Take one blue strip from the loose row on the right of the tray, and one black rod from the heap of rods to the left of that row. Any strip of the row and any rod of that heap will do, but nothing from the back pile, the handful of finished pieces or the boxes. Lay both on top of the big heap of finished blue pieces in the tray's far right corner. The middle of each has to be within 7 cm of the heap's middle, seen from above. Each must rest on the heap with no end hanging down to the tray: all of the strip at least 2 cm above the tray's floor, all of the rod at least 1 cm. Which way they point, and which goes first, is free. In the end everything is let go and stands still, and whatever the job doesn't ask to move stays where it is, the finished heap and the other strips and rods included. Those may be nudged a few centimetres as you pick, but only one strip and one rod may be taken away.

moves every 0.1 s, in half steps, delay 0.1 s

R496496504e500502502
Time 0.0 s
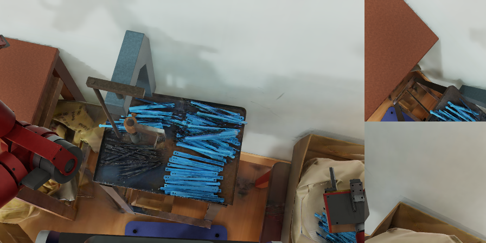C571 R605764309505536593596471506078e597734175 L396710361502584554583468546078e422709310

R487488515506498504500e502508508
R473474527514494507500e503516516
R462462540519490511500e505526524
R449448551523486515500e506534534
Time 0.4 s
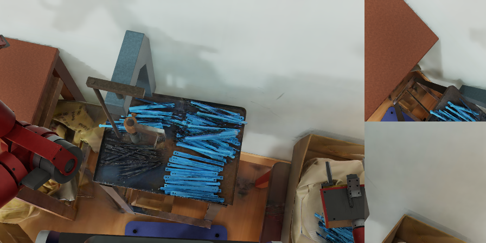C571 R599759314499527596597476508078e597737179 L396710361502584554583468546078e422709310

R435434555527482517500e508540542
R421422556531478518500e509542552
R409412553533472518500e511546560
R398406547533468520500e514546569
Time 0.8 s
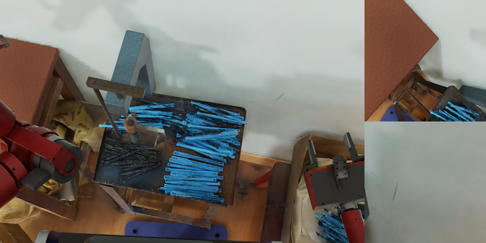C571 R582742326480504598597487521078e599746190 L396710361502584554583468546078e422709310

R390402538533462520500e512546579
R379400524531456518500e515544587
R374404510527452515500e515540595
R372412495525448511500e515534601
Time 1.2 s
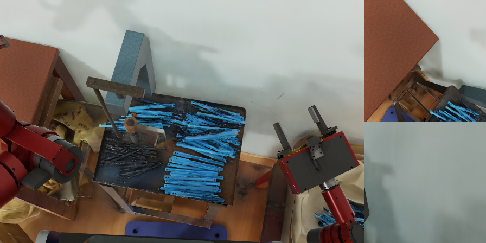C571 R555721331450477584586493550078e602755207 L396710361502584554583468546078e422709310

R371426481520444505500e515526605
R374442468516442497500e516518611
R382460462511444489500e518508613
R392482458507446484500e518500615
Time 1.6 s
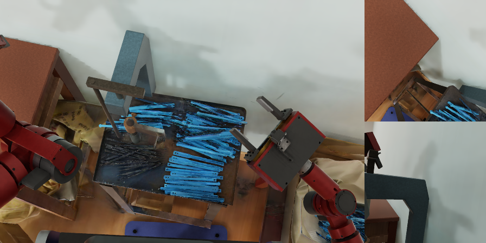C571 R527709323419470551556486581078e605759230 L396710361502584554583468546078e422709310

R406502457503448476500e516490613
R420520462496452468500e516480613
R438536471494460464500e516472609
R457548482492468458500e515464601
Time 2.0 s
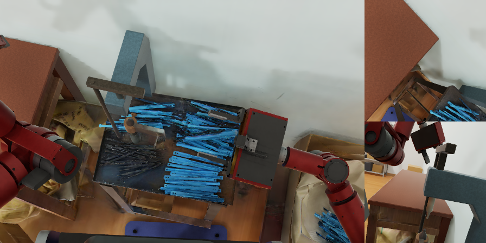C571 R508714314402492517518480596078e609755254 L396710361502584554583468546078e422709310

R476556495490476454500e513458597
R492558508490484452500e513452589
R507558518487490451500e512448583
R521552527488498453500e512446575
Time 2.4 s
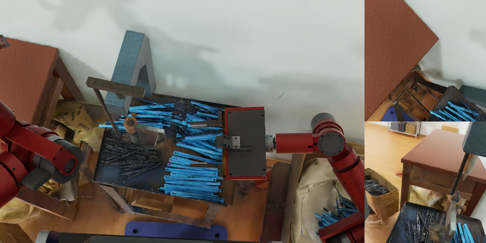C571 R506728314404529501498489599078e612746273 L396710361502584554583468546078e422709310

R532544536490504456500e511448564
R538538540492508458500e509448556
R540528542492512462500e508450548
R540520540494514468500e508456540
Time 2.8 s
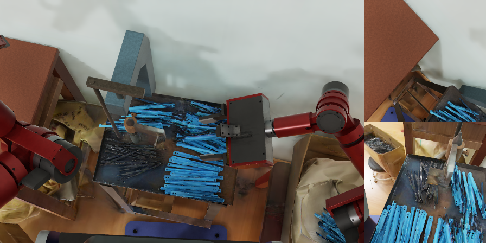C571 R514738322419559502501498600078e614735285 L396710361502584554583468546078e422709310

R538514536497512474500e506462530
R534508528497510480500e505470524
R523504521497510486500e503478516
R513502513498506492500e501486510
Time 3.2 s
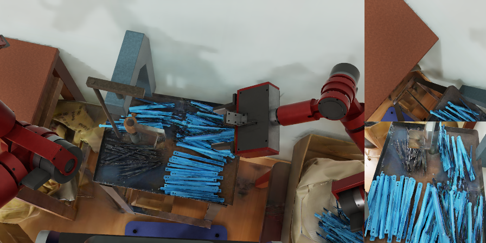C571 R521740328430571507509500600078e615729291 L396710361502584554583468546078e422709310

R504500506e500494504
hold
hold
hold
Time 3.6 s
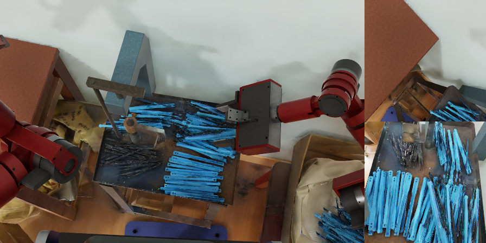C571 R522740329431572507510500599078e614728291 L396710361502584554583468546078e422709310

hold
R496506498500498500500e498504498
R480524495502492502500e492514492
R461546490502486506500e481526487
R447566483502482508500e475536479
R437582477503480510500e467540474
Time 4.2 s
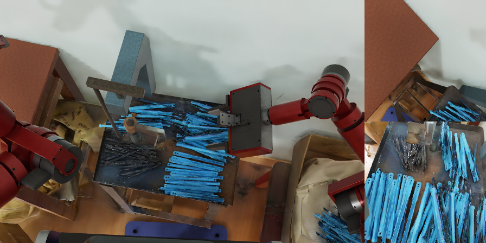C571 R514749327428569502500498600078e611732289 L396710361502584554583468546078e422709310

R432592469505478510500e462544468
R432598461507480510500e460544464
R434598457507482510500e462542462
R442592455506484508500e462536464
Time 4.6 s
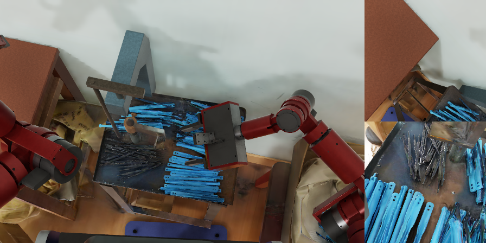C571 R499769320423563494485491599078e603741282 L396710361502584554583468546078e422709310

R452576458506486506500e468530468
R464558466506490504500e475522475
R479534477504494502500e485512485
R491514488e494504494
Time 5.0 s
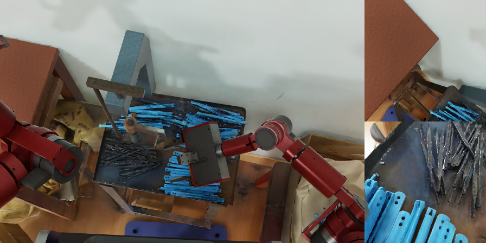C571 R492782314421561491478486597078e598746277 L396710361502584554583468546078e422709310

R498502498
hold
hold
hold
R488504501498504502460
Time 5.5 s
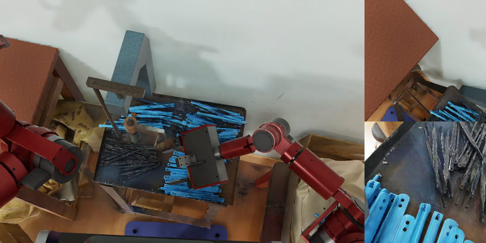C571 R491782313421561491478486597078e597746276 L396710361502584554583468546078e422709310

R478508499498510504460
R478510497498510504460
R482510497498506502470
R484508497500502502484
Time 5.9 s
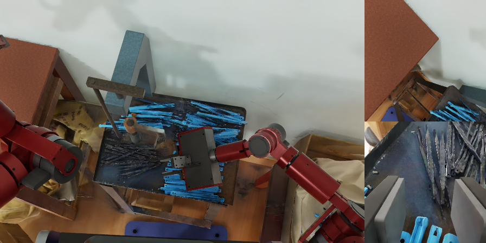C571 R487784314420559496485486598019e596748275 L396710361502584554583468546078e422709310

R484506499500500500495
R486508499
R488506499
R490504499
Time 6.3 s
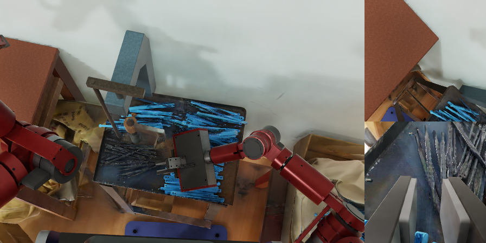C571 R484786313420559496485486598015e593748274 L396710361502584554583468546078e422709310

R490504499
R490506501
R490506501
R492504498
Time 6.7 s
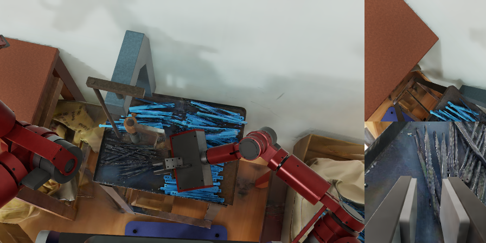C571 R482787313420559496485486598015e591748274 L396710361502584554583468546078e422709310

R494502498
R494504500
R496502500
R496502498
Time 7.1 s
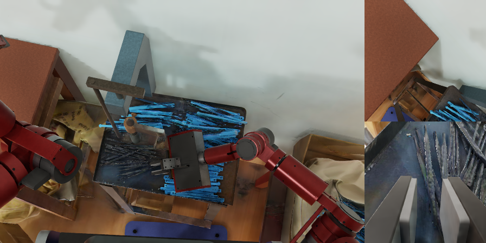C571 R481787313420559496485486598015e590748274 L396710361502584554583468546078e422709310

R496504500
R496504500
R496502498
R496502498
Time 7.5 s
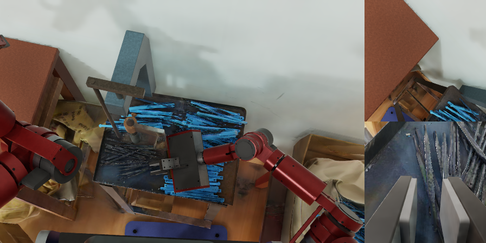C571 R480788313420559496485486598015e589748274 L396710361502584554583468546078e422709310

R496504500
R496504500
hold
R498502498
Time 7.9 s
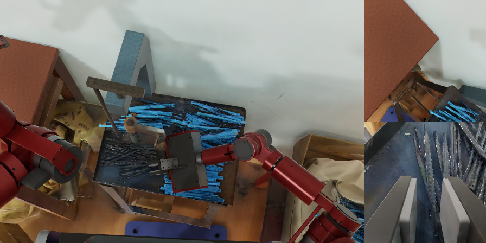C571 R479789313420559496485486598015e589748274 L396710361502584554583468546078e422709310

R496504500
R496504500
R498504498
hold
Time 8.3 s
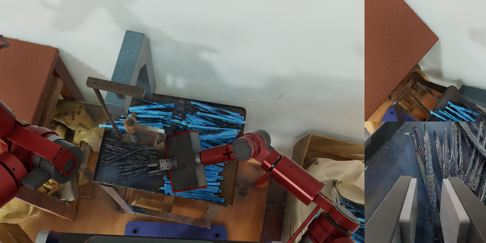C571 R479789313419559496485486598015e588748274 L396710361502584554583468546078e422709310

hold
hold
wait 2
R500502500500500500485
R500502500500500500485
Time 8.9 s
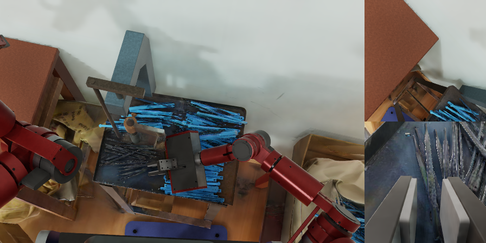C571 R479789313419559496485486598008e588748274 L396710361502584554583468546078e422709310

R500500500
hold
hold
R508492500
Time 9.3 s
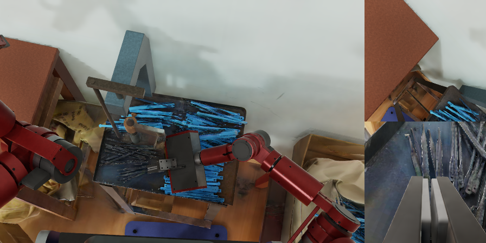C571 R479789313419559496485486598002e589748274 L396710361502584554583468546078e422709310

R514484497
R522486497
R526490497
R526492497
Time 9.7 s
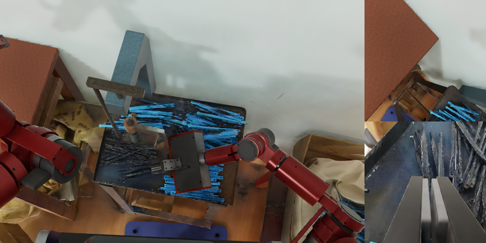C571 R483786312419559496485486598002e592748274 L396710361502584554583468546078e422709310

R526494499
R524494499
R522494497
R520496497
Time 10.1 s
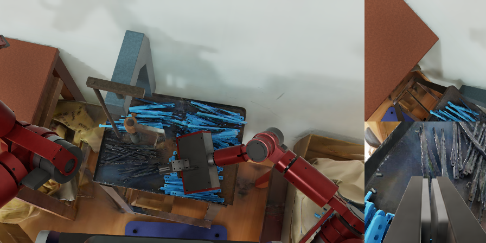C571 R488785312419559496485486598002e597749273 L396710361502584554583468546078e422709310

R516496499
R516488499
R516480497
R518478499
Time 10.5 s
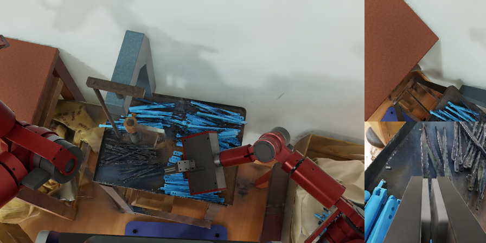C571 R491782311419559496485486598002e600749272 L396710361502584554583468546078e422709310

R518480499
R518480499
R514482499
R506490500
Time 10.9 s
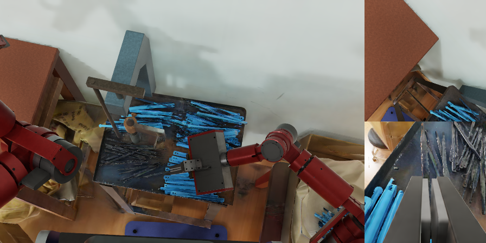C571 R495778310419559496485486598002e603748273 L396710361502584554583468546078e422709310

R502498500
hold
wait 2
R537502524496512496499e528494501
R624500570483536489499e586474504
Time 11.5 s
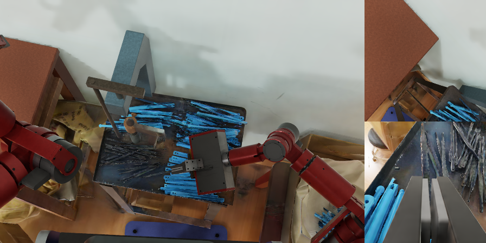C571 R498778312420560498488488599002e609746273 L396710361502584554583468546078e422709310

R685492595477550483499e626456500
R654488576485542485499e600458495
R568492535496518494499e544480496
R514498507
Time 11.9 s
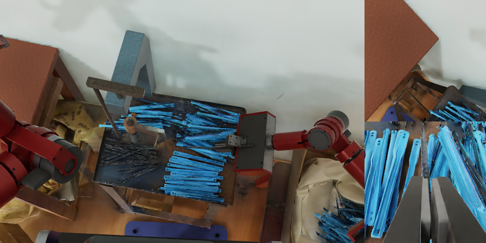C571 R526776326426567511515500599002e624741272 L396710361502584554583468546078e422709310

hold
hold
hold
R500504500
R500508500
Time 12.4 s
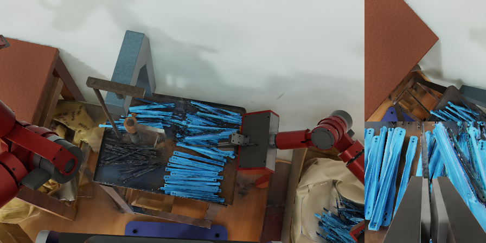C571 R526776326426567511515500599002e625741272 L396710361502584554583468546078e422709310

R500508498
R500506498
R500506500
R500506500
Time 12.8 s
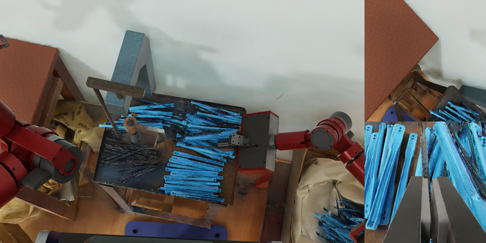C571 R526778326427567511515500599002e625741272 L396710361502584554583468546078e422709310

R500504498
R500504498
R500506500
R500506500
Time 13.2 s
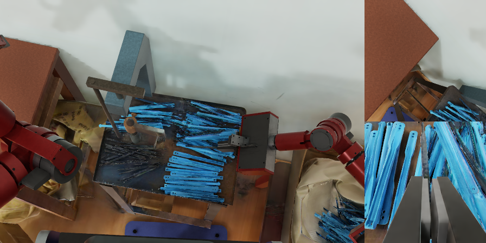C571 R526779326426567511515500599002e625741271 L396710361502584554583468546078e422709310

R498504498
R498504498
R500504500
R500506500
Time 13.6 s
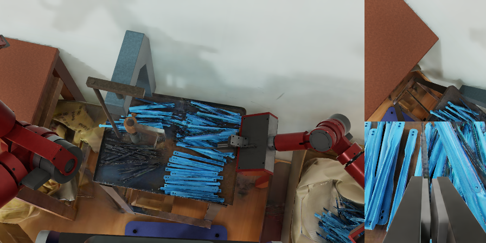C571 R526780326427567511515500599002e624742271 L396710361502584554583468546078e422709310

R500506500
hold
hold
hold
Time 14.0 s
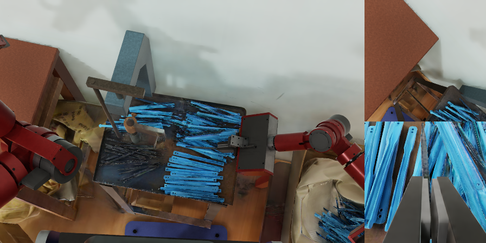C571 R526780326426567511515500599002e624742271 L396710361502584554583468546078e422709310

hold
hold
R500500500500500498514
R500500500500500498513
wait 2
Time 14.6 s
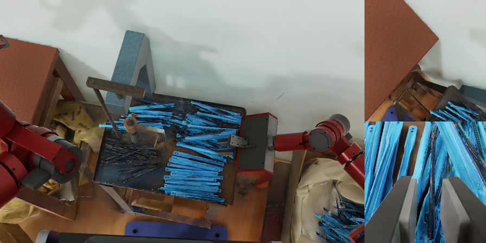C571 R526780326427567511515500599015e624742271 L396710361502584554583468546078e422709310

hold
hold
R500488500
R500476500
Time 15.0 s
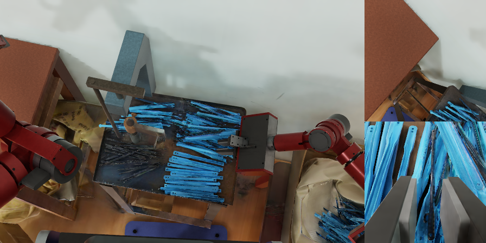C571 R526779326427567511515500599015e625741272 L396710361502584554583468546078e422709310

R500472502
R500472500
R500476500
R502488502
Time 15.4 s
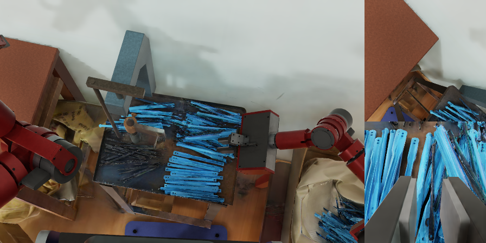C571 R526774326427567511515500599015e625740273 L396710361502584554583468546078e422709310

hold
hold
hold
R494504496498500498500e494500504
R477514487494500492500e477500517
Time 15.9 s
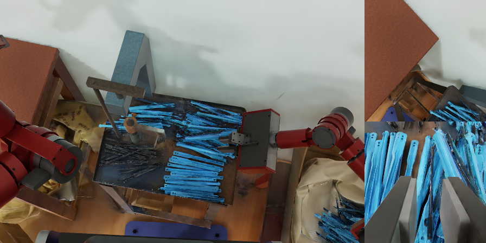C571 R525774326427568511515500599015e623739275 L396710361502584554583468546078e422709310

R459524476489498483500e456498532
R446530471489498477500e438496543
R441530473491500472500e428490546
R445526475494502470500e420486546
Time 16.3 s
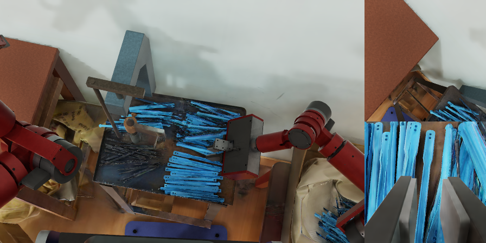C571 R516781320441581504516507598015e613738282 L396710361502584554583468546078e422709310

R451518484500506470500e422482540
R460512492505508474500e430480534
R470504496505506480500e445482525
R482500499503504488500e467488514
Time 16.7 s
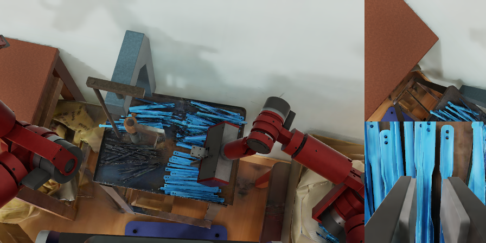C571 R508785318459591508523501597015e600735289 L396710361502584554583468546078e422709310

R492498500e488496505
hold
hold
hold
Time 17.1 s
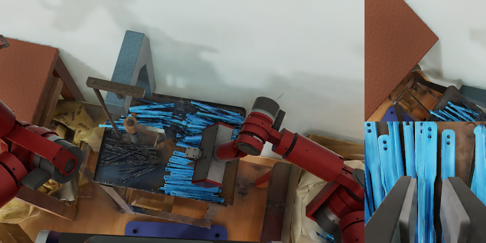C571 R507785318461592509523500597015e596734290 L396710361502584554583468546078e422709310

hold
R500504500
R498508500
R500508500
R500506500
R500506500
R500506500500498502500
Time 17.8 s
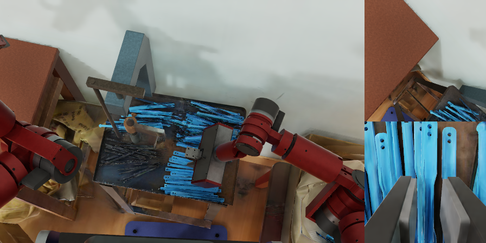C571 R507786318461592509524500597015e597735289 L396710361502584554583468546078e422709310

R500504500
R500504500
R500506500
R500506500
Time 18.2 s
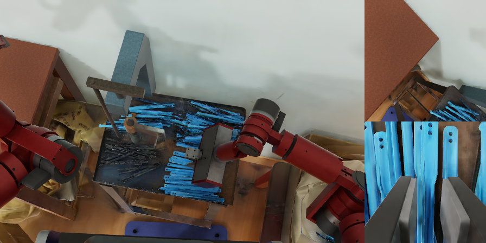C571 R507787318460591509523500597015e597735289 L396710361502584554583468546078e422709310

R500504500
R500504500
R500506500e496508492
R500506500e496510492
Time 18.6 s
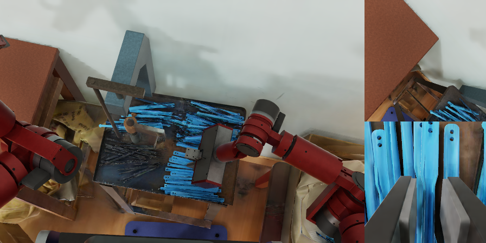C571 R507788318460591509523500597015e597736288 L396710361502584554583468546078e422709310

R498504498
hold
hold
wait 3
R500500500500500500485
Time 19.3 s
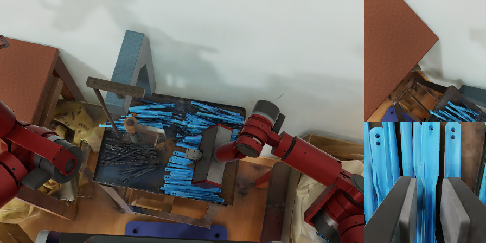C571 R507789318460591509523500597015e596737288 L396710361502584554583468546078e422709310

R500500500500500500485
R500500500500500500495
R500500500500500500495
R500500500500500500495
R500488500
R500476500
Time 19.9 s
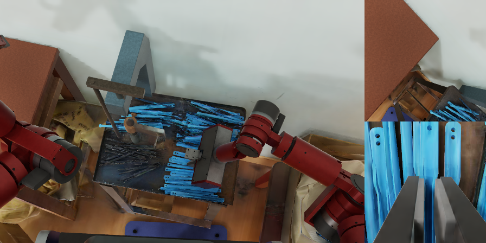C571 R507788318460591509523500597006e596736288 L396710361502584554583468546078e422709310

R500472500
R500472500
R500478502
R498478502
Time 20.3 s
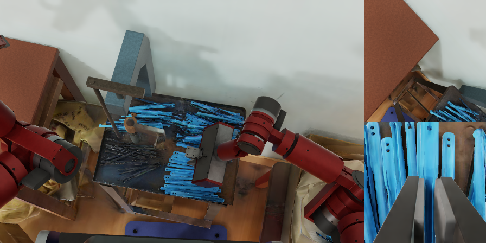C571 R507782318460591509523500597006e596734290 L396710361502584554583468546078e422709310

R498472500
R500470500
R500472502
R498478502e490502499
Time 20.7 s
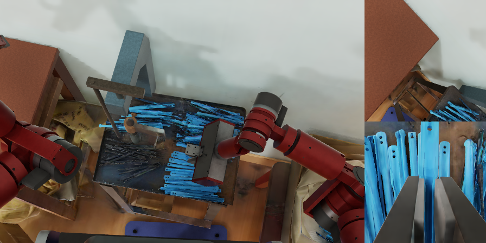C571 R507777318460591509523500597006e596733291 L396710361502584554583468546078e422709310

R498490500e490506495
R498498498
hold
hold
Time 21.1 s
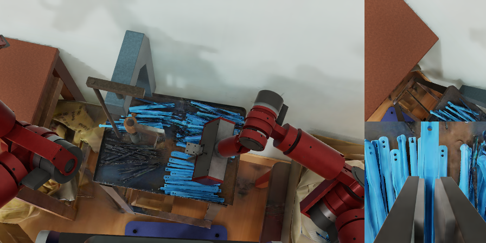C571 R507775318460591509523500597006e595733291 L396710361502584554583468546078e422709310

R500500504502496500495e498496502
R499502516504490498495e494492506
R500502532506484496495e491484512
R500502544508478496495e489478517
R501502552510474495495e487476519
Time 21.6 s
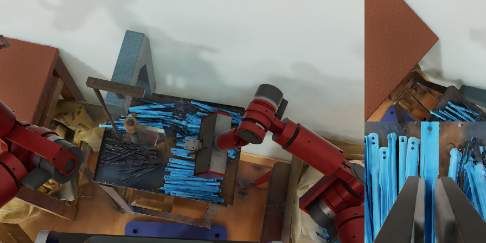C571 R507776324461592508510495599006e593730293 L396710361502584554583468546078e422709310

R501500554510474495495e485474519
R503498554510474495495e487474519
R505496550510478497495e489476515
R504496540508484498495e493482510
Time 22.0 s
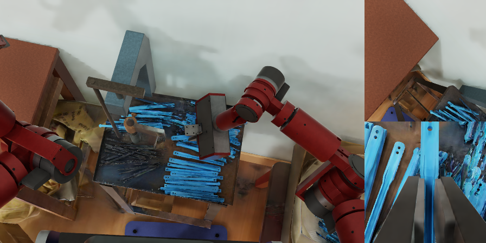C571 R508776335462592508490488599006e591725297 L396710361502584554583468546078e422709310

R503498524504490498495e494488506
R500498508e498496502
hold
hold
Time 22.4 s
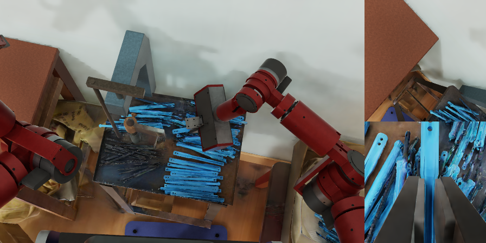C571 R508776338463592507485486598006e589724298 L396710361502584554583468546078e422709310

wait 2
R500504500
R500506500
R500506500
R500506500
R500506500e493516490
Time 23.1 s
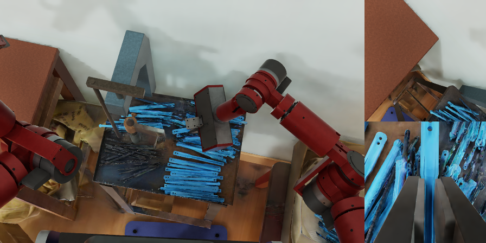C571 R508777338463592507485486598006e589724297 L396710361502584554583468546078e422709310

R500504500e491518488
R496504498
R500506500
R500506500
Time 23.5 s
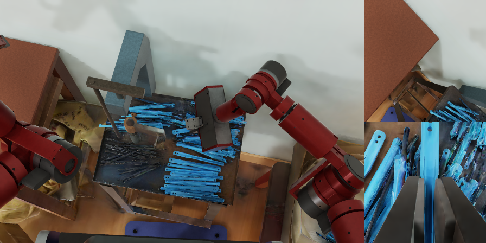C571 R508778339463592507485486598006e588726296 L396710361502584554583468546078e422709310

R500504500
R500504500
R500506500e493516488
R500506498e493518488
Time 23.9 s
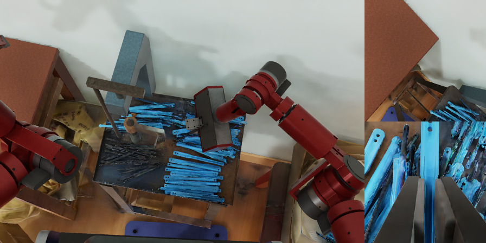C571 R509779339463593508485486598006e588727296 L396710361502584554583468546078e422709310

R496504496
hold
hold
hold
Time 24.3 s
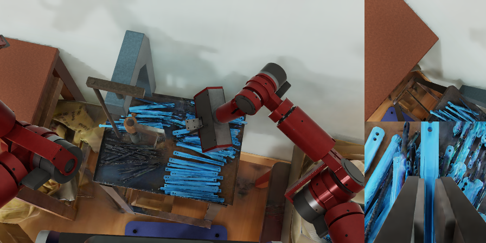C571 R508780339463592507485486598006e587728295 L396710361502584554583468546078e422709310

hold
R500500500500502502514
R500500500500502502507
hold
hold
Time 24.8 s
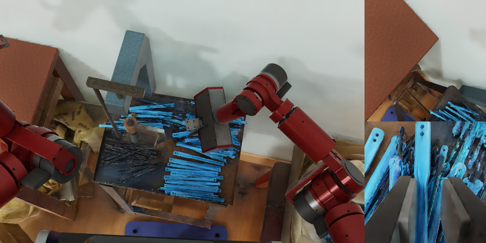C571 R508780339462592508486486598014e587729294 L396710361502584554583468546078e422709310

hold
hold
hold
R500488500
R500476500
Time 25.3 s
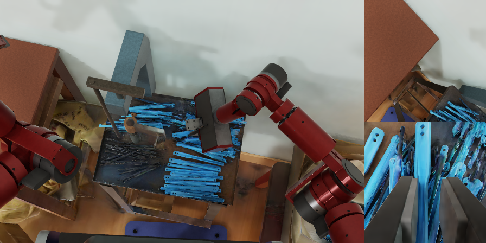C571 R508779338462592508486486598014e587728295 L396710361502584554583468546078e422709310

R500472500
R500472500
R500480502
R500490502
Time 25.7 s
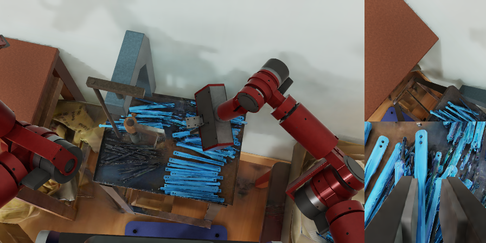C571 R508774338462592508486486598014e587727296 L396710361502584554583468546078e422709310

Re494508494
Re494510494
R496500496
hold
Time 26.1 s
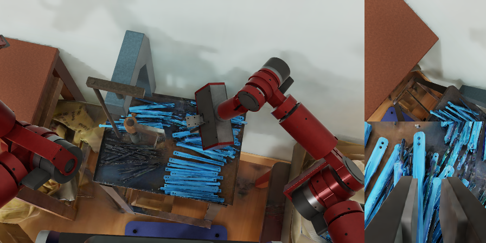C571 R508773339462592508486486598014e586727296 L396710361502584554583468546078e422709310

hold
hold
hold
R504490494500500500540
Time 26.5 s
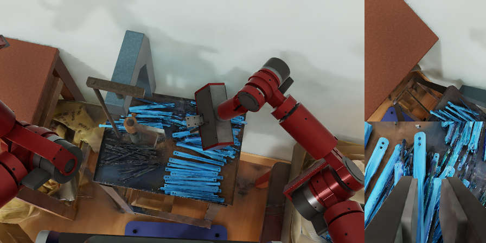C571 R508773338462592508486486598014e587727296 L396710361502584554583468546078e422709310

R507482488500500500540
R509480488500500500540
R509478488500500500528
R509478488502498500512
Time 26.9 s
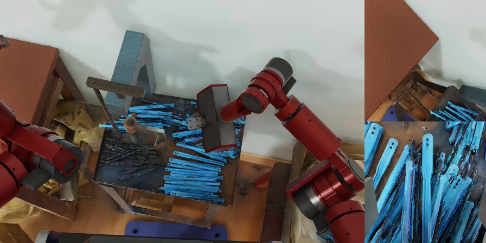C571 R510769335462592508486486598076e588728295 L396710361502584554583468546078e422709310

R506484492e496510494
R505484490e492512492
R503478484
R507478486
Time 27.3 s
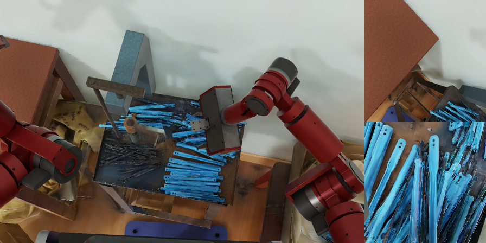C571 R511765333462592508485486598078e588728295 L396710361502584554583468546078e422709310

R509478488
R509478488
R506484492
R502492498e490506495
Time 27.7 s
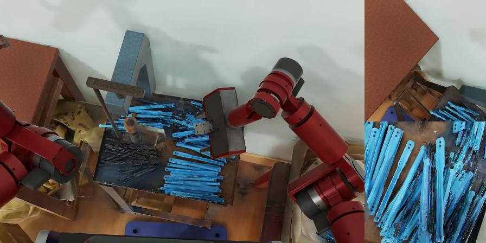C571 R513760330462592508485486598078e589728295 L396710361502584554583468546078e422709310

Re488508495
R496500496
hold
hold
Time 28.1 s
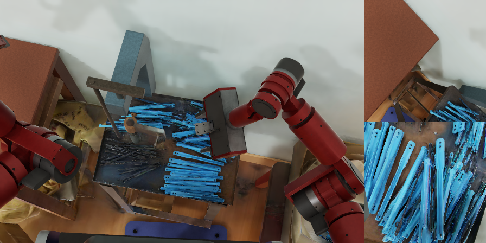C571 R513760330462592508485485598078e588729295 L396710361502584554583468546078e422709310

hold
hold
hold
hold
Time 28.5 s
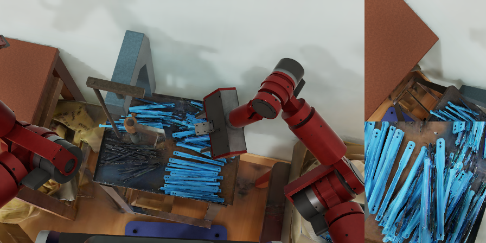C571 R513760330462592508485485598078e588729295 L396710361502584554583468546078e422709310

hold
hold
hold
hold
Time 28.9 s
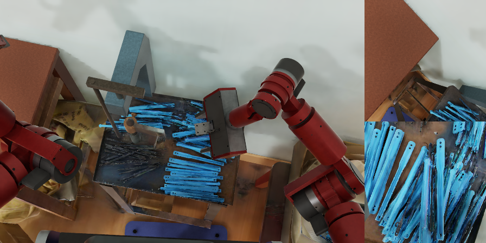C571 R513760330462592508485485598078e588729294 L396710361502584554583468546078e422709310

hold
hold
hold
hold
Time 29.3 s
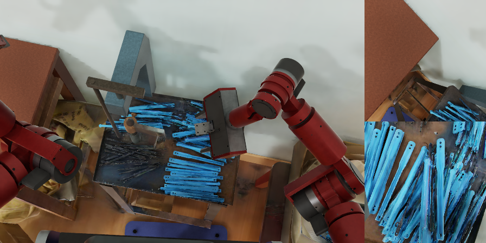C571 R513760330462592508485485598078e588729294 L396710361502584554583468546078e422709310

done
